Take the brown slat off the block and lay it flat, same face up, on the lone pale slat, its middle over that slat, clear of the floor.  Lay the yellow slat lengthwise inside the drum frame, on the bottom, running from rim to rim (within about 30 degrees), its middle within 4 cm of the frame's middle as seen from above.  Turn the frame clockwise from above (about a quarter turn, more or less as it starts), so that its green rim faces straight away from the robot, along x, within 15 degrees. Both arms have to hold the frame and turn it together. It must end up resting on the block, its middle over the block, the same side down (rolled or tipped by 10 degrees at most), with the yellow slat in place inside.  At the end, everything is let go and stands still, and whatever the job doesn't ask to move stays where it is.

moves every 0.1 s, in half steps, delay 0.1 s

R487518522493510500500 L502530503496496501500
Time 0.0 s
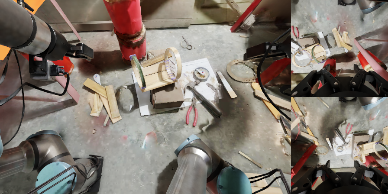C564 R588587327501588548400501500088 L440589331498588547400497502088

R473536544486518501500 L504560505490492503500
R452562580474532502500 L509606509481484501492
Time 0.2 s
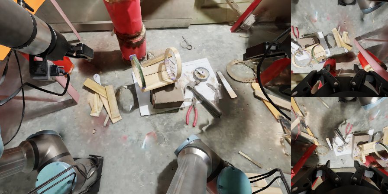C564 R588587328501588547400501501088 L440590331498588547400497502088

R435582607465542503500 L510644510475478503492
R421596629460552507494 L514672512470474502488
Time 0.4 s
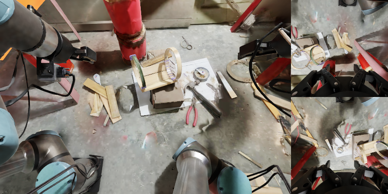C564 R586591331503591542400500507088 L440596331496590544400496499088

R412606644457556509494 L514690512467472502488
R407612650455560510492 L514698512465472503491
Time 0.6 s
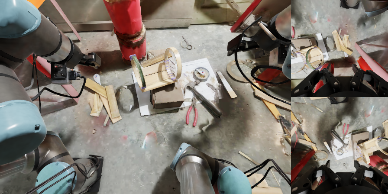C564 R581596339506594534401500517088 L441605332494592538400495494080

R403616652455560513490 L514702512464472502492
R402618654455560516500 L514704512464472502491
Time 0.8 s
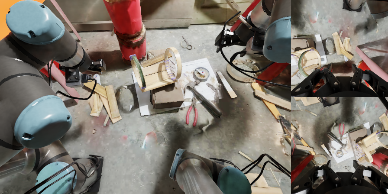C564 R576603348507597524404499529082 L442617333491595531401494489076

R401620652457560519500 L514704512463472500492
R399620650458560523500 L512696513464472499494
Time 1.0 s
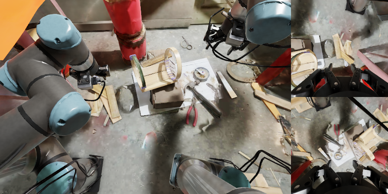C564 R570610357506599514409499541079 L443629334489597523402493484072

R397620650459560525500 L512686513466474498494
R394620647460560530500 L510660510472478498500
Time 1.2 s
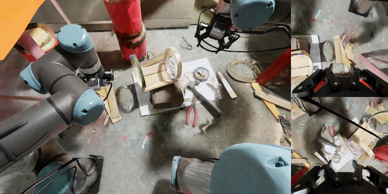C564 R565617366502600505415499552077 L444641335488598515403491479067

R391620646461560531500 L509638509476480498500
R388620641462558533494 L506596505483486497500
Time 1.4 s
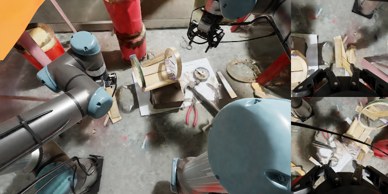C564 R558624375497600497422499562077 L445652336488599508404490474066

R384620639465556533494 L504562502489492498500
R384616629469554535494 L503534500494496499500
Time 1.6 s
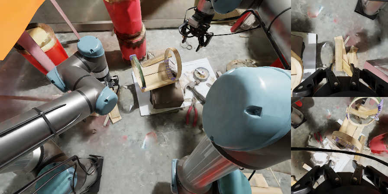C564 R552631384489599490430500571077 L445658336488599504405490472066

R385612621473550534490 L500518500
R398598602478544531500 L500510500
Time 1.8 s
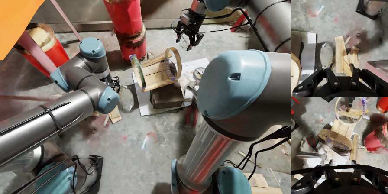C564 R545638392480597485439500579072 L445661336488599502405489471066

R411586585483538527500 L500504500
R436560559489526518500
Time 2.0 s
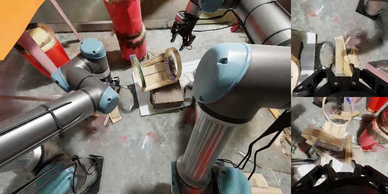C564 R539644398472594483447500585070 L445661336488599502405489471066

R460540537494518512500
R478522521496510505500
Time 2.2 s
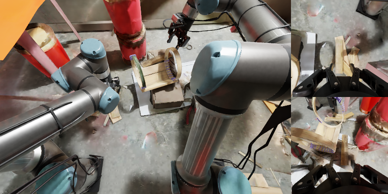C564 R534648402467593482452500588067 L445662336488599502405489471066

R488512511
R495506506
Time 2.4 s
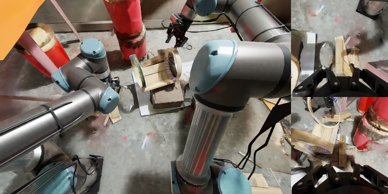C564 R533650404465592482454500589067 L445662336488599502405489471066

R496502505
hold
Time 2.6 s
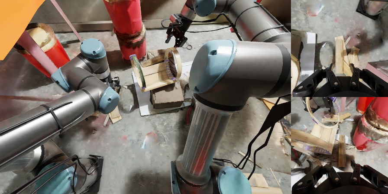C564 R532650404465592482455500589067 L445662336488599502405489471066

hold
hold
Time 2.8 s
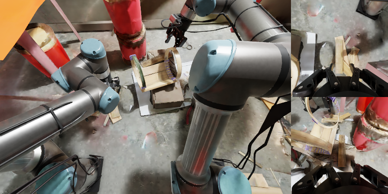C564 R532650404465592482455500589067 L445662336488599502405489471066

hold
hold
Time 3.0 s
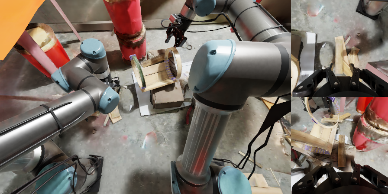C564 R532650405465592482455500589067 L445661336488599502405489471066

hold
R511524509500496500500 L501532504
R524546522500494503500 L498564507
R510572517 L497602510
R495592511501500502500 L494630512500498500500
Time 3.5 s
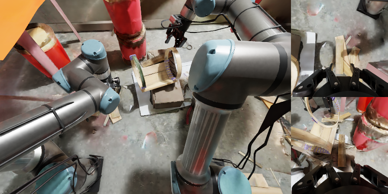C564 R533653405465592481454501589067 L446664337489599502405490471066

R478588497 L494628512
R464580484500506500500 L494620509
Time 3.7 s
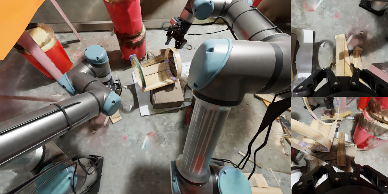C564 R533657406464592481454500589067 L446671337489599502405490470066

R465564483500506500500 L495596506
R474550484 L495574504
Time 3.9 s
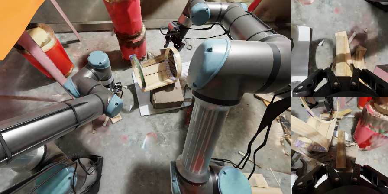C564 R531663406464592482454500589067 L445679338489599502405490470066

R482534489 L496550501
R490524493 L497534500
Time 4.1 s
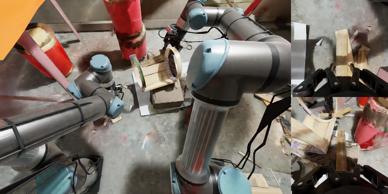C564 R529666405464592482455500590067 L445683338489599502405490470066

R494514495500502500460 L496520498498500501460
R496508498500502500460 L496512498498500501460
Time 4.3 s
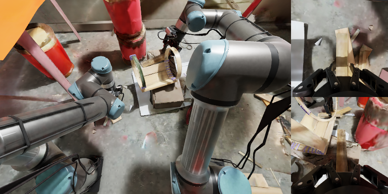C564 R529667404464592482456500590067 L445685339489599502405490470066

R499504498500500500460 L496508498500500500460
L499506498
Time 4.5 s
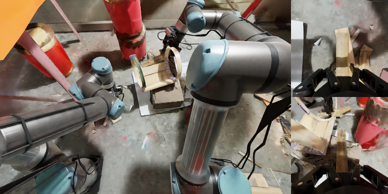C564 R528668404464592482456500590060 L445686338489599502405490470058

R500500500502500499460 L499504498500500500460
R500500500502500499460 L499504498500500500460
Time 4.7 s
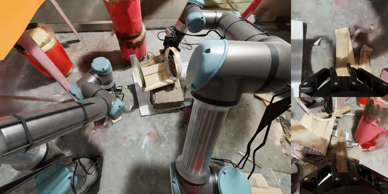C564 R528668404464592482456500590041 L445686338489599502405490470044

R500500500500500500460 L499502498498500501460
R500500500500500500460 L499502498498500501460
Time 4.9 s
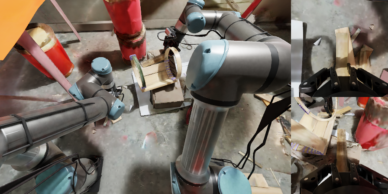C564 R528668404464592482456500590041 L445686339489599502405490470044

hold
hold
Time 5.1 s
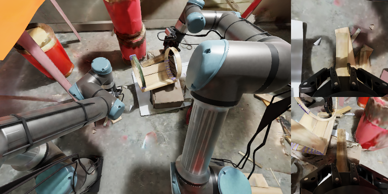C564 R528668404464592483456500590041 L445686339489599502405490470044

hold
hold
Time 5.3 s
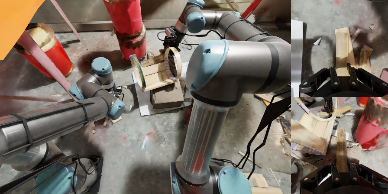C564 R528668404464592483456500590041 L445686339489599502405490470044

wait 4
R508480511501504504490 L500482500
R517460523501510509490 L501462502
R547446555508520521490 L508426511497496500490
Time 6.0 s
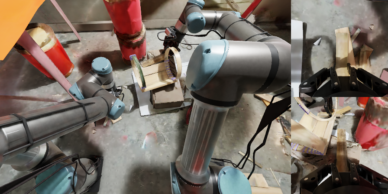C564 R528668404464591483456500590041 L445686338488599502405489470044

R579438584511528532490 L515394521496494498490
R614446598513528538490 L524374529493490498490
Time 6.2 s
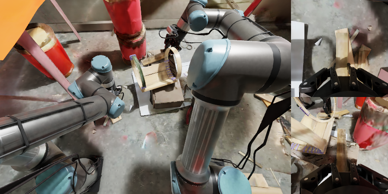C564 R530665407460590485459498591041 L445683339488599501405489470044

R643458604513522542490 L528364534492490496490
R669480582509502536490 L529372533492490496490
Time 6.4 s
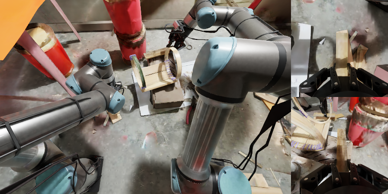C564 R536661412452587490466492594041 L446676341489599500406489468044

R687494559506482528490 L526382533492490496490
R687508525502462516490 L521414525493492498490
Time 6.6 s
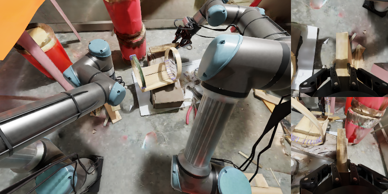C564 R546660418445583493468487594041 L448668343489599498406489466044

R682518498500448507490 L515442517496494498490
R669526473499438498490 L509466509
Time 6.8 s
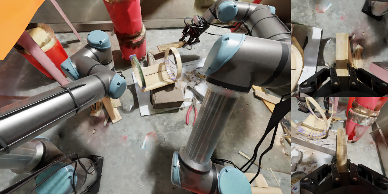C564 R557660420442581490463485592042 L449662344490599496407489465044

R659532456498430494490 L505482504
R645536441499426491490 L501490502
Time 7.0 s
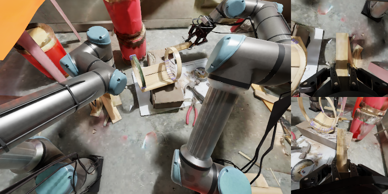C564 R567662419444581483452485586042 L450660345490599495407489464044

R636538432499424488490 L501494502
R622536426501424487490 L500496500
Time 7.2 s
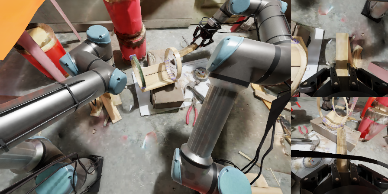C564 R576664416449582474439486578042 L450660345490599495407489464044

R612536423502426489490
R594532429502434489490
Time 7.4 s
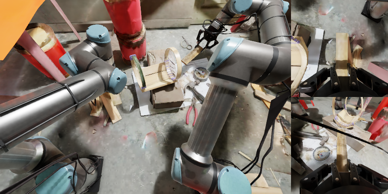C564 R583666412456584467427488567042 L450659345490599495407489464044

R580528434503442490490
R556518451502458493490
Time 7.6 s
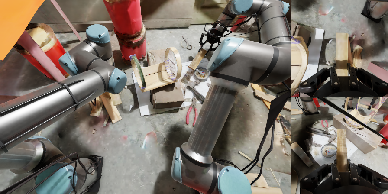C564 R589669407463585461417490556042 L450659345491599495407489464044

R538506470502474496490
R523502483502486499490
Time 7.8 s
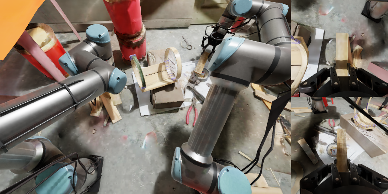C564 R593670404469585458412491547042 L450659345491599495407490464044

R511498492502494499490
R508498497
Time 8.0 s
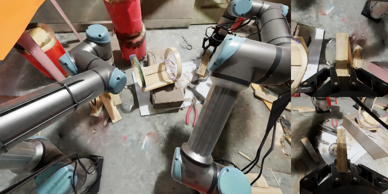C564 R594671403471585457410491544042 L450659345491599495407490464044

R506496498
R504496499
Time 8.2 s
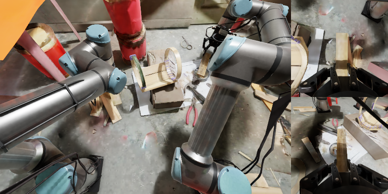C564 R595671402471586457410491543042 L450659345491599495407490464044

R503496500
hold
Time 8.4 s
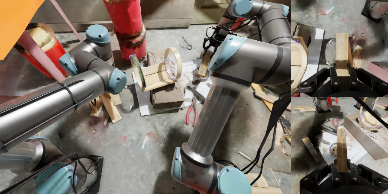C564 R595670402471586457410491543042 L450659345491599495407490464044

hold
hold
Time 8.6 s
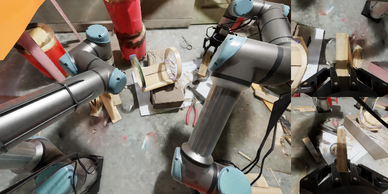C564 R595670402471586458410491543041 L450659345491599495407489464044

hold
R512506486500488497490 L510470510497498500490
R526510474502478496490 L518438521493494498490
R549518452504460495490 L533392538492490496490
R567524436506448491490 L542354551488486494490
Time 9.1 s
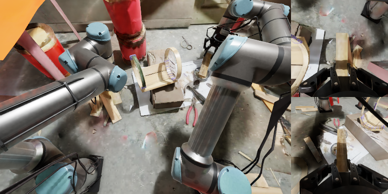C564 R597671401474586457408492539041 L451656346491599494408489463044

R583528424507438490490 L552330561488482494490
R592530416507432490490 L558314566485480493490
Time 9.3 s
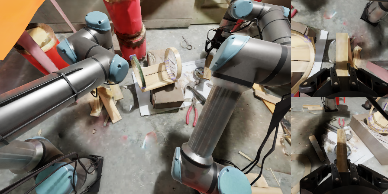C564 R600672398479587456405493530042 L454649349492599492409489461044

R596532415510428490490 L569314574488476494490
R596534415510428490490 L577320578489474495490
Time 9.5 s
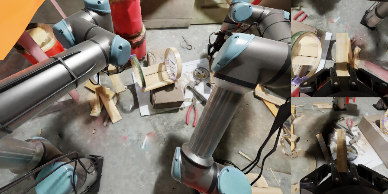C564 R606674393488588455401494516042 L457638353494599489410489458044

R589540422510432493490 L595346586494470499490
R583548427510438493490 L611372590498466504490
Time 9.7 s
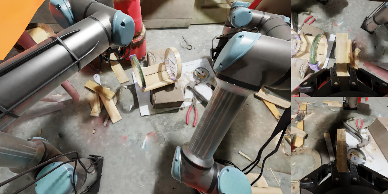C564 R612676388496590456400496501042 L462627358495599486412489453044

R566554442508450494490 L632418596505462511490
R553560454506460495490 L650458601512458516490
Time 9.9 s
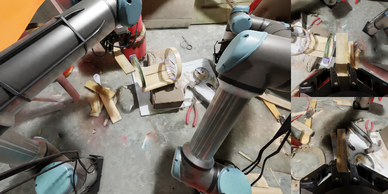C564 R617678384503591458401498488042 L468618363496599485416489447044

R534558468505472496490 L654510593518454521490
R522552479503482498490 L653552584523452525490
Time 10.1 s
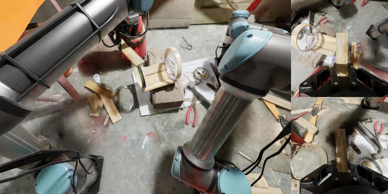C564 R620682381508591460402499479041 L476615370494599487421487440044

R511538487502490499490 L646586564525450524490
R507524492 L640610546524446519490
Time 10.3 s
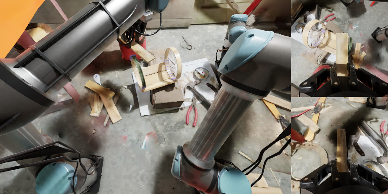C564 R622685379510591461403500475041 L486618375490599490428486432044

R502516496 L631612523521442509490
R500510497 L624610504518436497490
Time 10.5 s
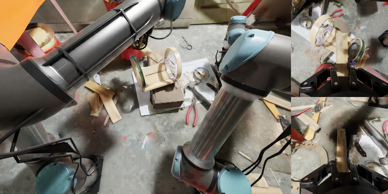C564 R622686379511592461404500473041 L494624378486599494436486424044

R500508497 L604596486512434489490
R500508497 L587582473509434481490
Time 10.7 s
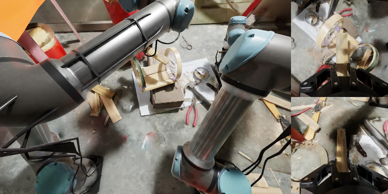C564 R622686379511592461404500473041 L502630379487599496447490416044

R500506497 L566566462507434480490
R500504497 L549554455506434478490
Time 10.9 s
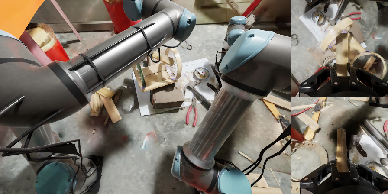C564 R622687379511592461404500473041 L507636378490599497459493409044

L529544449506432481490
L515540447504432482490
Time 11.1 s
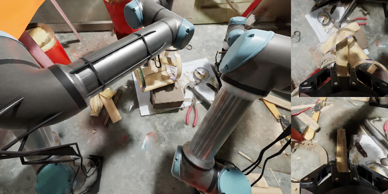C564 R623687379511591461404500473041 L510640375495600497471496404044

L499548441505430486490
L485554439504428492490
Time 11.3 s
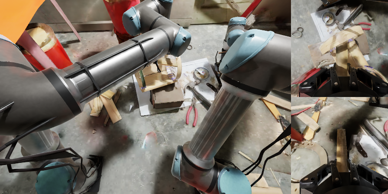C564 R623687379511591461404500473041 L511642372499600498485498401044

L471574437503430498490
L460592438502432506490
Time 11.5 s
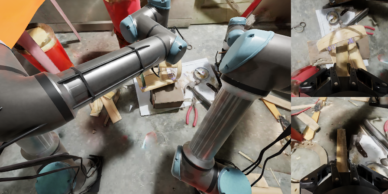C564 R623687378511591461404500473041 L511645368501600499500499400044

L459598448500444507490
L462598458500456510490
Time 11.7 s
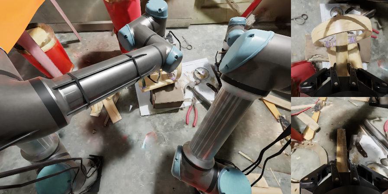C564 R623687378511591461404500473041 L509651365501600499514499401044

L472584471499470508490
L481570481499482506490
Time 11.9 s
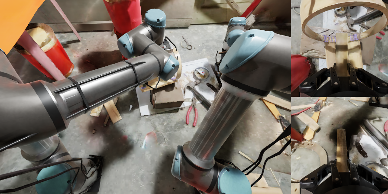C564 R623687378511591461404500473041 L506657362499600499524500403044

L489548488500490503490
L494532495
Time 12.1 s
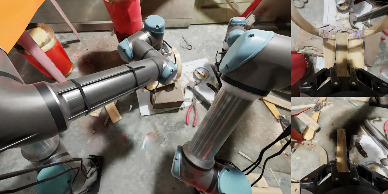C564 R623687378511591461404500473041 L505661361498600499529500404044

L498518497
L499508498
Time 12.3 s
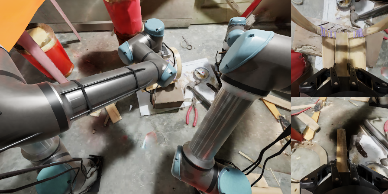C564 R622687378511591461404500473041 L504663360497600499530500405044

L500504500
hold
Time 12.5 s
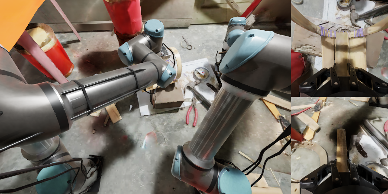C564 R623687378511591461404500473041 L504664360497600499530500405044

hold
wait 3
R500500500500500500517 L500500500500500500515
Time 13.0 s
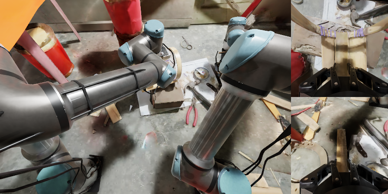C564 R623687379511591461404500473041 L504664360497600499530500405044

R500502500500500500517 L500500500500500500515
R500502500500500500517 L500500500500500500515
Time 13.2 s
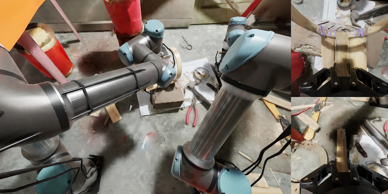C564 R623687379511591461404500473041 L504664360497600499530500405044

R500502500500500500517 L500500500500500500515
R500502500500500500512 L500500500500500500510
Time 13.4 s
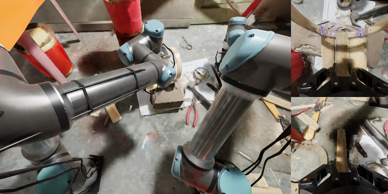C564 R623687379511591461404500473052 L504664360497600499530500405053

hold
hold
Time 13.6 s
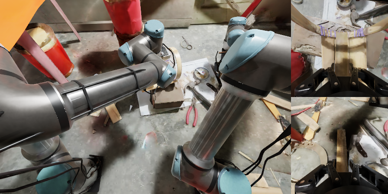C564 R623687379511591461404500473058 L504664360497600499530500405059

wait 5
R488474501 L503474500500502500500
R480446503498500501500 L504448502500506500500
R443410507495502504500 L512410503498518497500
R411380513495504506500 L519378506496532495500
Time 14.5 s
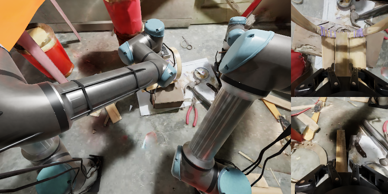C564 R622685378510591460404499473058 L504662360497600499529500404059

R376366516493506508500 L522364503495544494500
R351362520493506510500 L524358502492554493500
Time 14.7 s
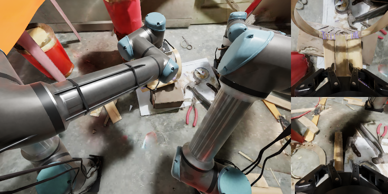C564 R617679379509591459404498474058 L506656361498600498524499403059

R337360520491506511500 L520358497494562495500
R329358521489506513500 L516360495495568496500
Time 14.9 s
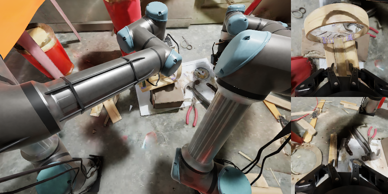C564 R609671380507590458403496475058 L507647361499600497513497401059

R328356522489508513500 L505366489496572498500
R328354522489508513500 L497372485497574500500
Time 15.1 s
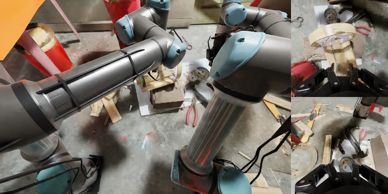C564 R598663382504590456403493477058 L508639361499600496500496400059

R327352520491508511500 L486384481500574500500
R328354519491508511500 L479396478503574500500
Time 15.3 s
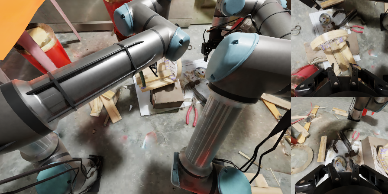C564 R588654383501589454403489478058 L508632360498600495484495401059

R326358516491508511500 L469412478506570501500
R323362515491506511500 L463426480507568500500
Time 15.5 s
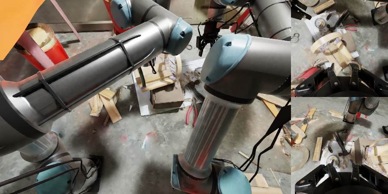C564 R578646385498588452403487480058 L507626359498600496469495405059

R321372509490506510500 L455440483509568499500
R319382503491504509500 L452450485508566497500
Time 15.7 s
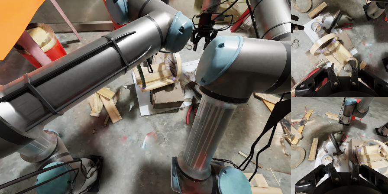C564 R567637386495587451403484482058 L505621357497600498456497410059

R324402493492500506500 L445464489508568494500
R327418483495498504500 L440472489507566492500
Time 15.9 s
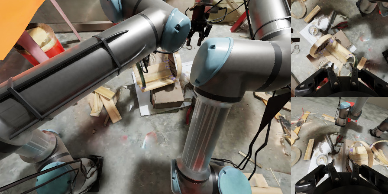C564 R557630386493586449403482483058 L502618356497600500444498417059

R346442476496496501500 L438482493507566490500
R364460473499494498500 L436488494508566487500
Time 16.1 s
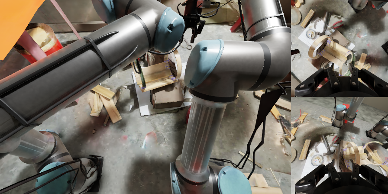C564 R546625386492585448403481483058 L499616356499600501433500426059

R402476478 L436494494508566487500
R437486484 L436498494507564485500
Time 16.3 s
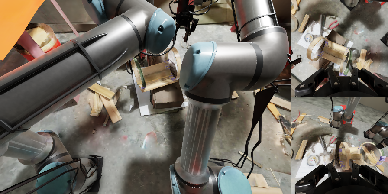C564 R538622384493585447403481483058 L495615356502600503423503436058

R464492492 L445500496506556488500
R482494496 L450502497505550489500
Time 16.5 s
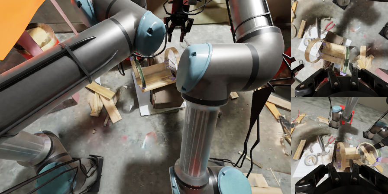C564 R533622383494585447404481482058 L492615355505600504415506447058

R490494497 L465502496504534492500
R496496498 L476500498501522494500
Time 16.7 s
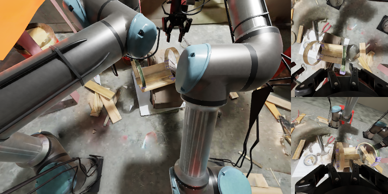C564 R532622383494585447404481481058 L489616355508600504410509456058

R499496498 L486500498500512497500
R499496498 L493498498500506497500
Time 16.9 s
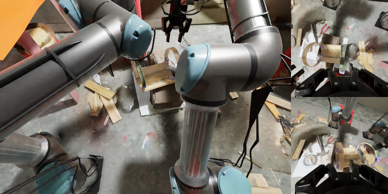C564 R532621383494585447404481481058 L487616355509600504408510461058

L497498500
hold
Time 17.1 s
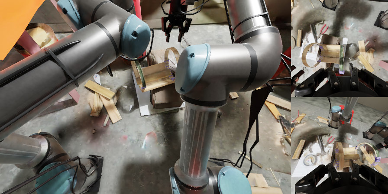C564 R532621382494585447404481481058 L486616355510599504408510463058

hold
hold
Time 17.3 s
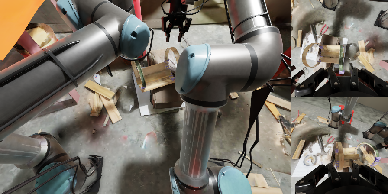C564 R532621382494585447404481481058 L486616355510599504408511463058

hold
hold
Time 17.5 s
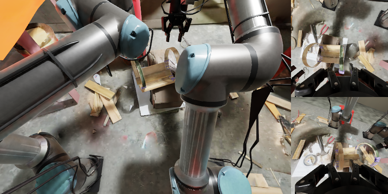C564 R532621382494585447404481481058 L486616355510599504408511463058

hold
R501516492 L500518500
R500532483 L502536499
R499546476 L502552499
R498554470 L504562499
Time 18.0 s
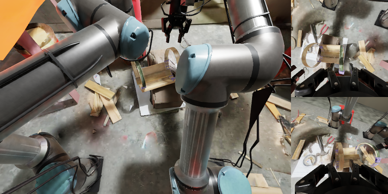C564 R532622381494585447404481481058 L486617355510599504408511463058

R498550470500500500491 L506560501498500501491
R497544472500500500491 L506554501498500501491
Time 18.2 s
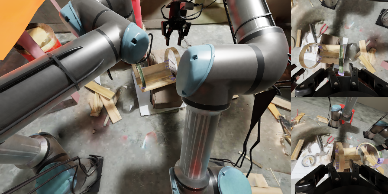C564 R532625380494585447404481481058 L486620355510599504408511463058

R497534480500500500490 L506540501498500501490
R497524485 L503528500
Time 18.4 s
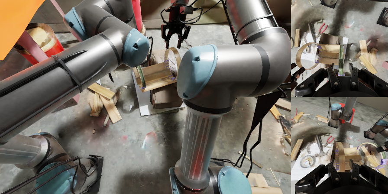C564 R532628378494585447404481481054 L487624355510599504408511463054

R499514491500500500460 L503518500500500500460
R499508496500500500460 L503512500500500500460
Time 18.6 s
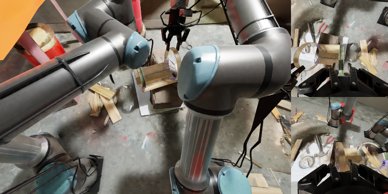C564 R531630377494585447404481481048 L487625355510599504408511463049

R499504498500500500460 L502508499500500500460
L502506499
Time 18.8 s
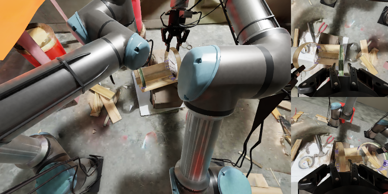C564 R531630377494585447404481481040 L487626355510599504408511463041

R498502501500500500468 L502504499501500502466
R503502500499500498475 L496504498500500503480
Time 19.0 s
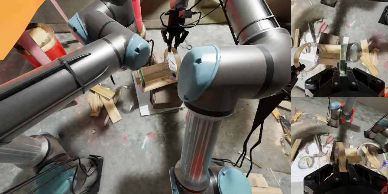C564 R531630376494585447404481481026 L487626355511599504408512463020

R503502500499500498475 L496504498500500503481
R503502500499500498475 L496504498498500501481
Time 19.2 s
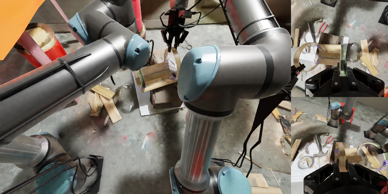C564 R531630376494585447404481481026 L487626355511599505408512463020

R504502502 L496504498
R504502502 L498504497
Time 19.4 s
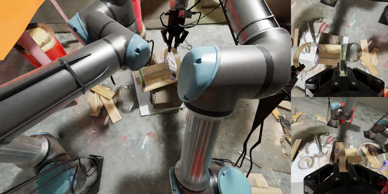C564 R531630376494585447404481481026 L487626355510599505408511463020

R504504502 L498504497
R504504502 L498504497
R504504502 L499504498
R504504502 L499502498
R504504502 L499502498
R504504502 L499502498
R504504502 L498502497
R504504502 L496502498
R504504502 L496502498
R504504502 L496502498
R504494502 L497494500
R504486502 L497486500
R508482497500508500490 L498482504500508503490
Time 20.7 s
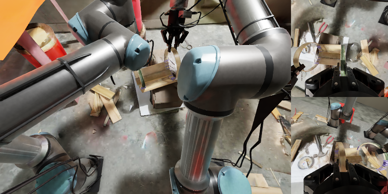C564 R531630376494584447404481481026 L487626355511599504408511463020

R514482492500514500490 L500480510500514503490
R525488479500530500490 L502484523501530502490
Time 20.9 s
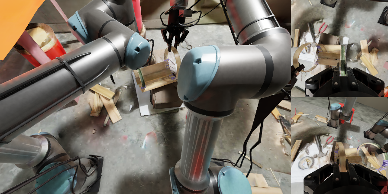C564 R531629376494584447403481482026 L487625355510599504407511464020

R535490467500544500490 L505488534500542500490
R541496455500556500490 L510494545500556500490
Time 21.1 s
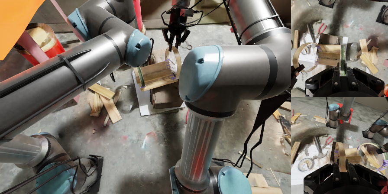C564 R532628375491584447403481487026 L488624356510599504406511469020

R545498447500564500490 L515496551500564500490
R544500441502570499490 L520498555500570500490
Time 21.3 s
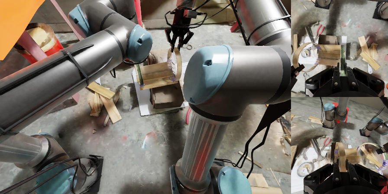C564 R534628372485584448402481498026 L488624359510599502403511479020

R541500438502572499490 L524498559500572500490
R536500434502574499490 L528498559500574500490
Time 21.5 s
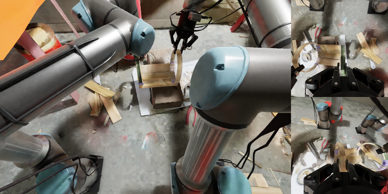C564 R537627369478584451402481512026 L489624362511599501401511493020

R532500435500574500490 L534498560500574500490
R525500432500576500490 L540498558500576500490
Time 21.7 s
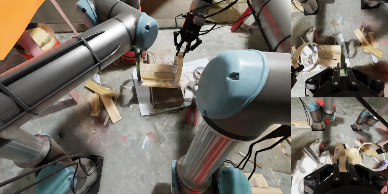C564 R539627365471585455405482526026 L491624365511599499401511509020

R520502433500576500490 L543498555500576500490
R515502432500576500490 L547498555500576500490
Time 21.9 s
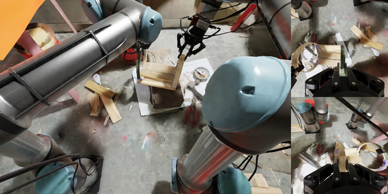C564 R541627361464585460411482541026 L493624369510599498404511524019

R510502433500576500490 L551498552500576500490
R504502435500576500490 L555498549500574500490
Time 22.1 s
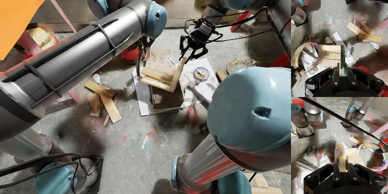C564 R542627357459585467418482555026 L496624372510599496409511539019

R501502437500574500490 L560498548500574500490
R495502439500574500490 L563498543500574500490
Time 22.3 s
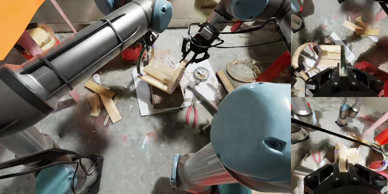C564 R542627353454585474428482567026 L499624375509599494416511553019

R492500441500574500490 L567498540500576500490
R487500445500576500490 L572498537500576500490
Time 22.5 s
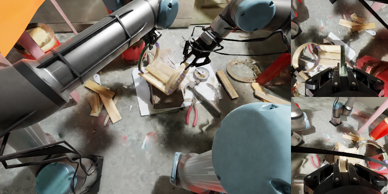C564 R542627349451585481439482577026 L503624378508599493425511565019

R483502446500576500490 L574498533500576500490
R479502451500576500490 L576498529500576500490
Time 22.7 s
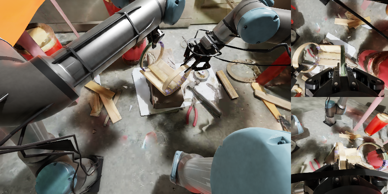C564 R541627346448585489452482586026 L507624380507599492436511576019

R474502454500576500490 L578498525500576500490
R472502458500574503490 L579498519500574500490
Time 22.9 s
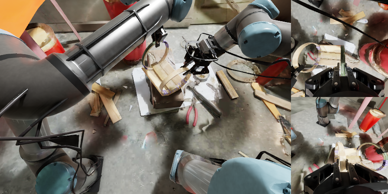C564 R540627343447585498466482592026 L512624382506599491449511585019

R470502462500574503490 L578498515500574500490
R470504470500566503490 L571502510500566500490
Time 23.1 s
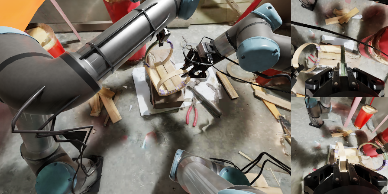C564 R538627340448585506481482596026 L517624383504599490463511592019

R471506474500560500490 L565504507500560500490
R477510482500546500490 L551508505501546502490
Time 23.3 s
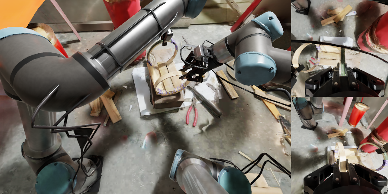C564 R536627338449585514495481598026 L521624383503599489477511597019

R482514489500536500490 L537512503501536502490
R490516493500522500490 L522512503501522502490
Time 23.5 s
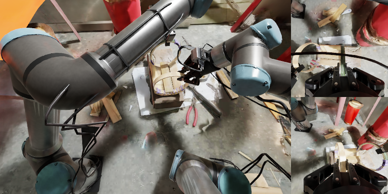C564 R534628337450585519506481598026 L525624384502599489487511599020

R494516495500514500490 L512512503501514502490
R498512497500506500490 L505510504500508500490
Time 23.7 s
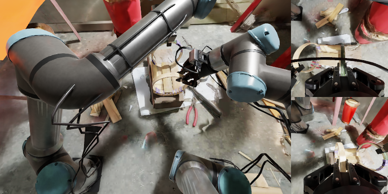C564 R533629336451585522512481598026 L527625384501599489493511599020

R499508498 L501506502
R500506500 L500506503
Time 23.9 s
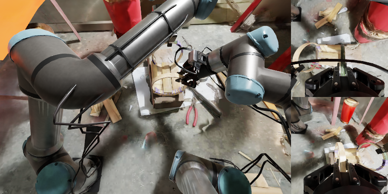C564 R533629336452584523513481597026 L527625384501599489495511599020

R500506500 L498506504
R500504500 L497506502
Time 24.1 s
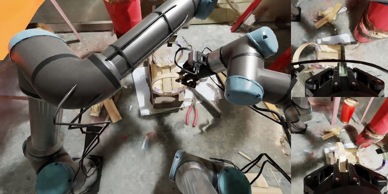C564 R533629336452584523513481597026 L527625384501599489495511599020

R500504500 L497504502
R500504500 L497504502
R500504500 L497504502
R500504500497500500525 L497504502501500502531
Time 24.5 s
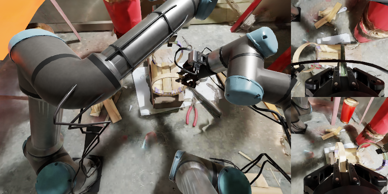C564 R533629336452584523513481597026 L528625384501599489496511599020

R500504500497500500525 L497504502501500502531
R500504500497500500525 L497504502501500502531
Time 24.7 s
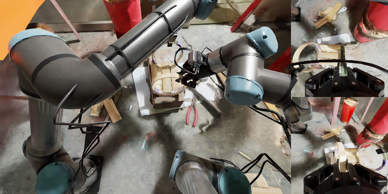C564 R533629336452585523513481597026 L528625384501599489496511599020

R500504500498500501525 L497504502501500502531
R500502500500500500516 L498502501500500500521
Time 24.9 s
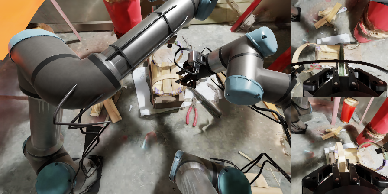C564 R533630336452585523513482597041 L527626384501599489496511599036

L498500501500500500507
hold
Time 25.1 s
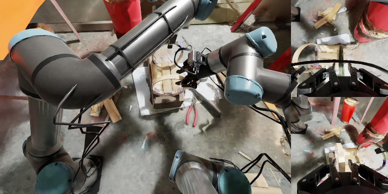C564 R533630336452585523513482597050 L527626384501599489496511599051

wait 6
R514474492500500500509 L500470503500500500508
R528450487500500500509 L502440506500500500508
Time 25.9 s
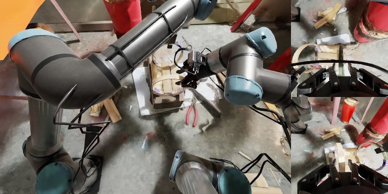C564 R533630336452585523513481597050 L527626384500599489496511599051

R543412478500500500517 L500400510500500500516
R557382473500500500517 L501368512500500500516
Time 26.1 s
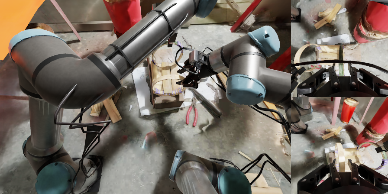C564 R535628335452585523513481597054 L527623384501599489496511599054

R553376474500500500512 L500362510500500500512
R547378476500500500511 L499368508500500500512
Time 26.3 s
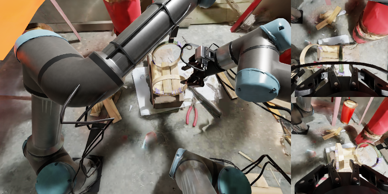C564 R538621334452585523513481597062 L527615385501599489496511599062

R531408482 L499404506
R521438487 L498438504
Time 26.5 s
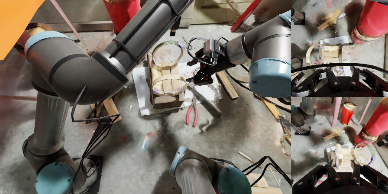C564 R541614333452585523513481597068 L527607386501599489496511599068

R510464493 L498468501
R505482496 L498486501
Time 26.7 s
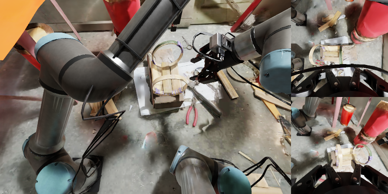C564 R542610332452585523513481597070 L527602386501599489496511599070

R502490499 L500494500
R502496499
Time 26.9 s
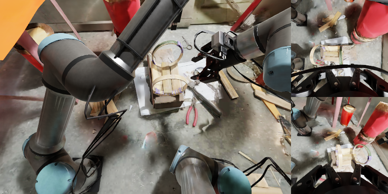C564 R543608332452585523513481597070 L527601386501599489496511599070

hold
hold
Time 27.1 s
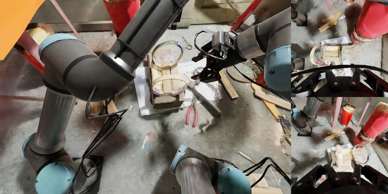C564 R543608331452585523513481597070 L527601386501599489496511599070

hold
hold
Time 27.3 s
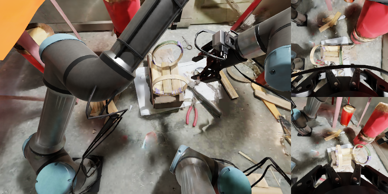C564 R543608331452585523513481597070 L527601386501599489496511599070

hold
hold
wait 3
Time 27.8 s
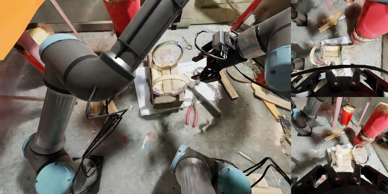C564 R543608331452585523513481597070 L527601386500599489496511599070

hold
hold
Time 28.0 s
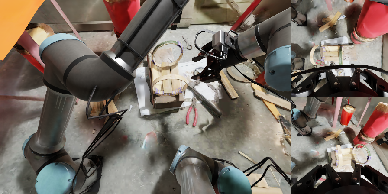C564 R543608331452585523513481597070 L527602386500599489496511599070

hold
hold
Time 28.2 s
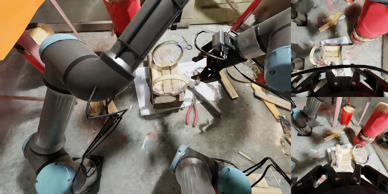C564 R543608331452585523513481597070 L527602386500599489496511599070

hold
hold
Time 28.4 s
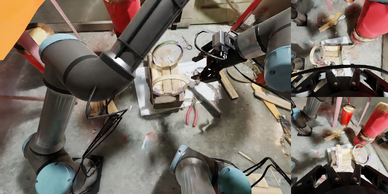C564 R543608331452585523513481597070 L527601386501599489496511599070

done
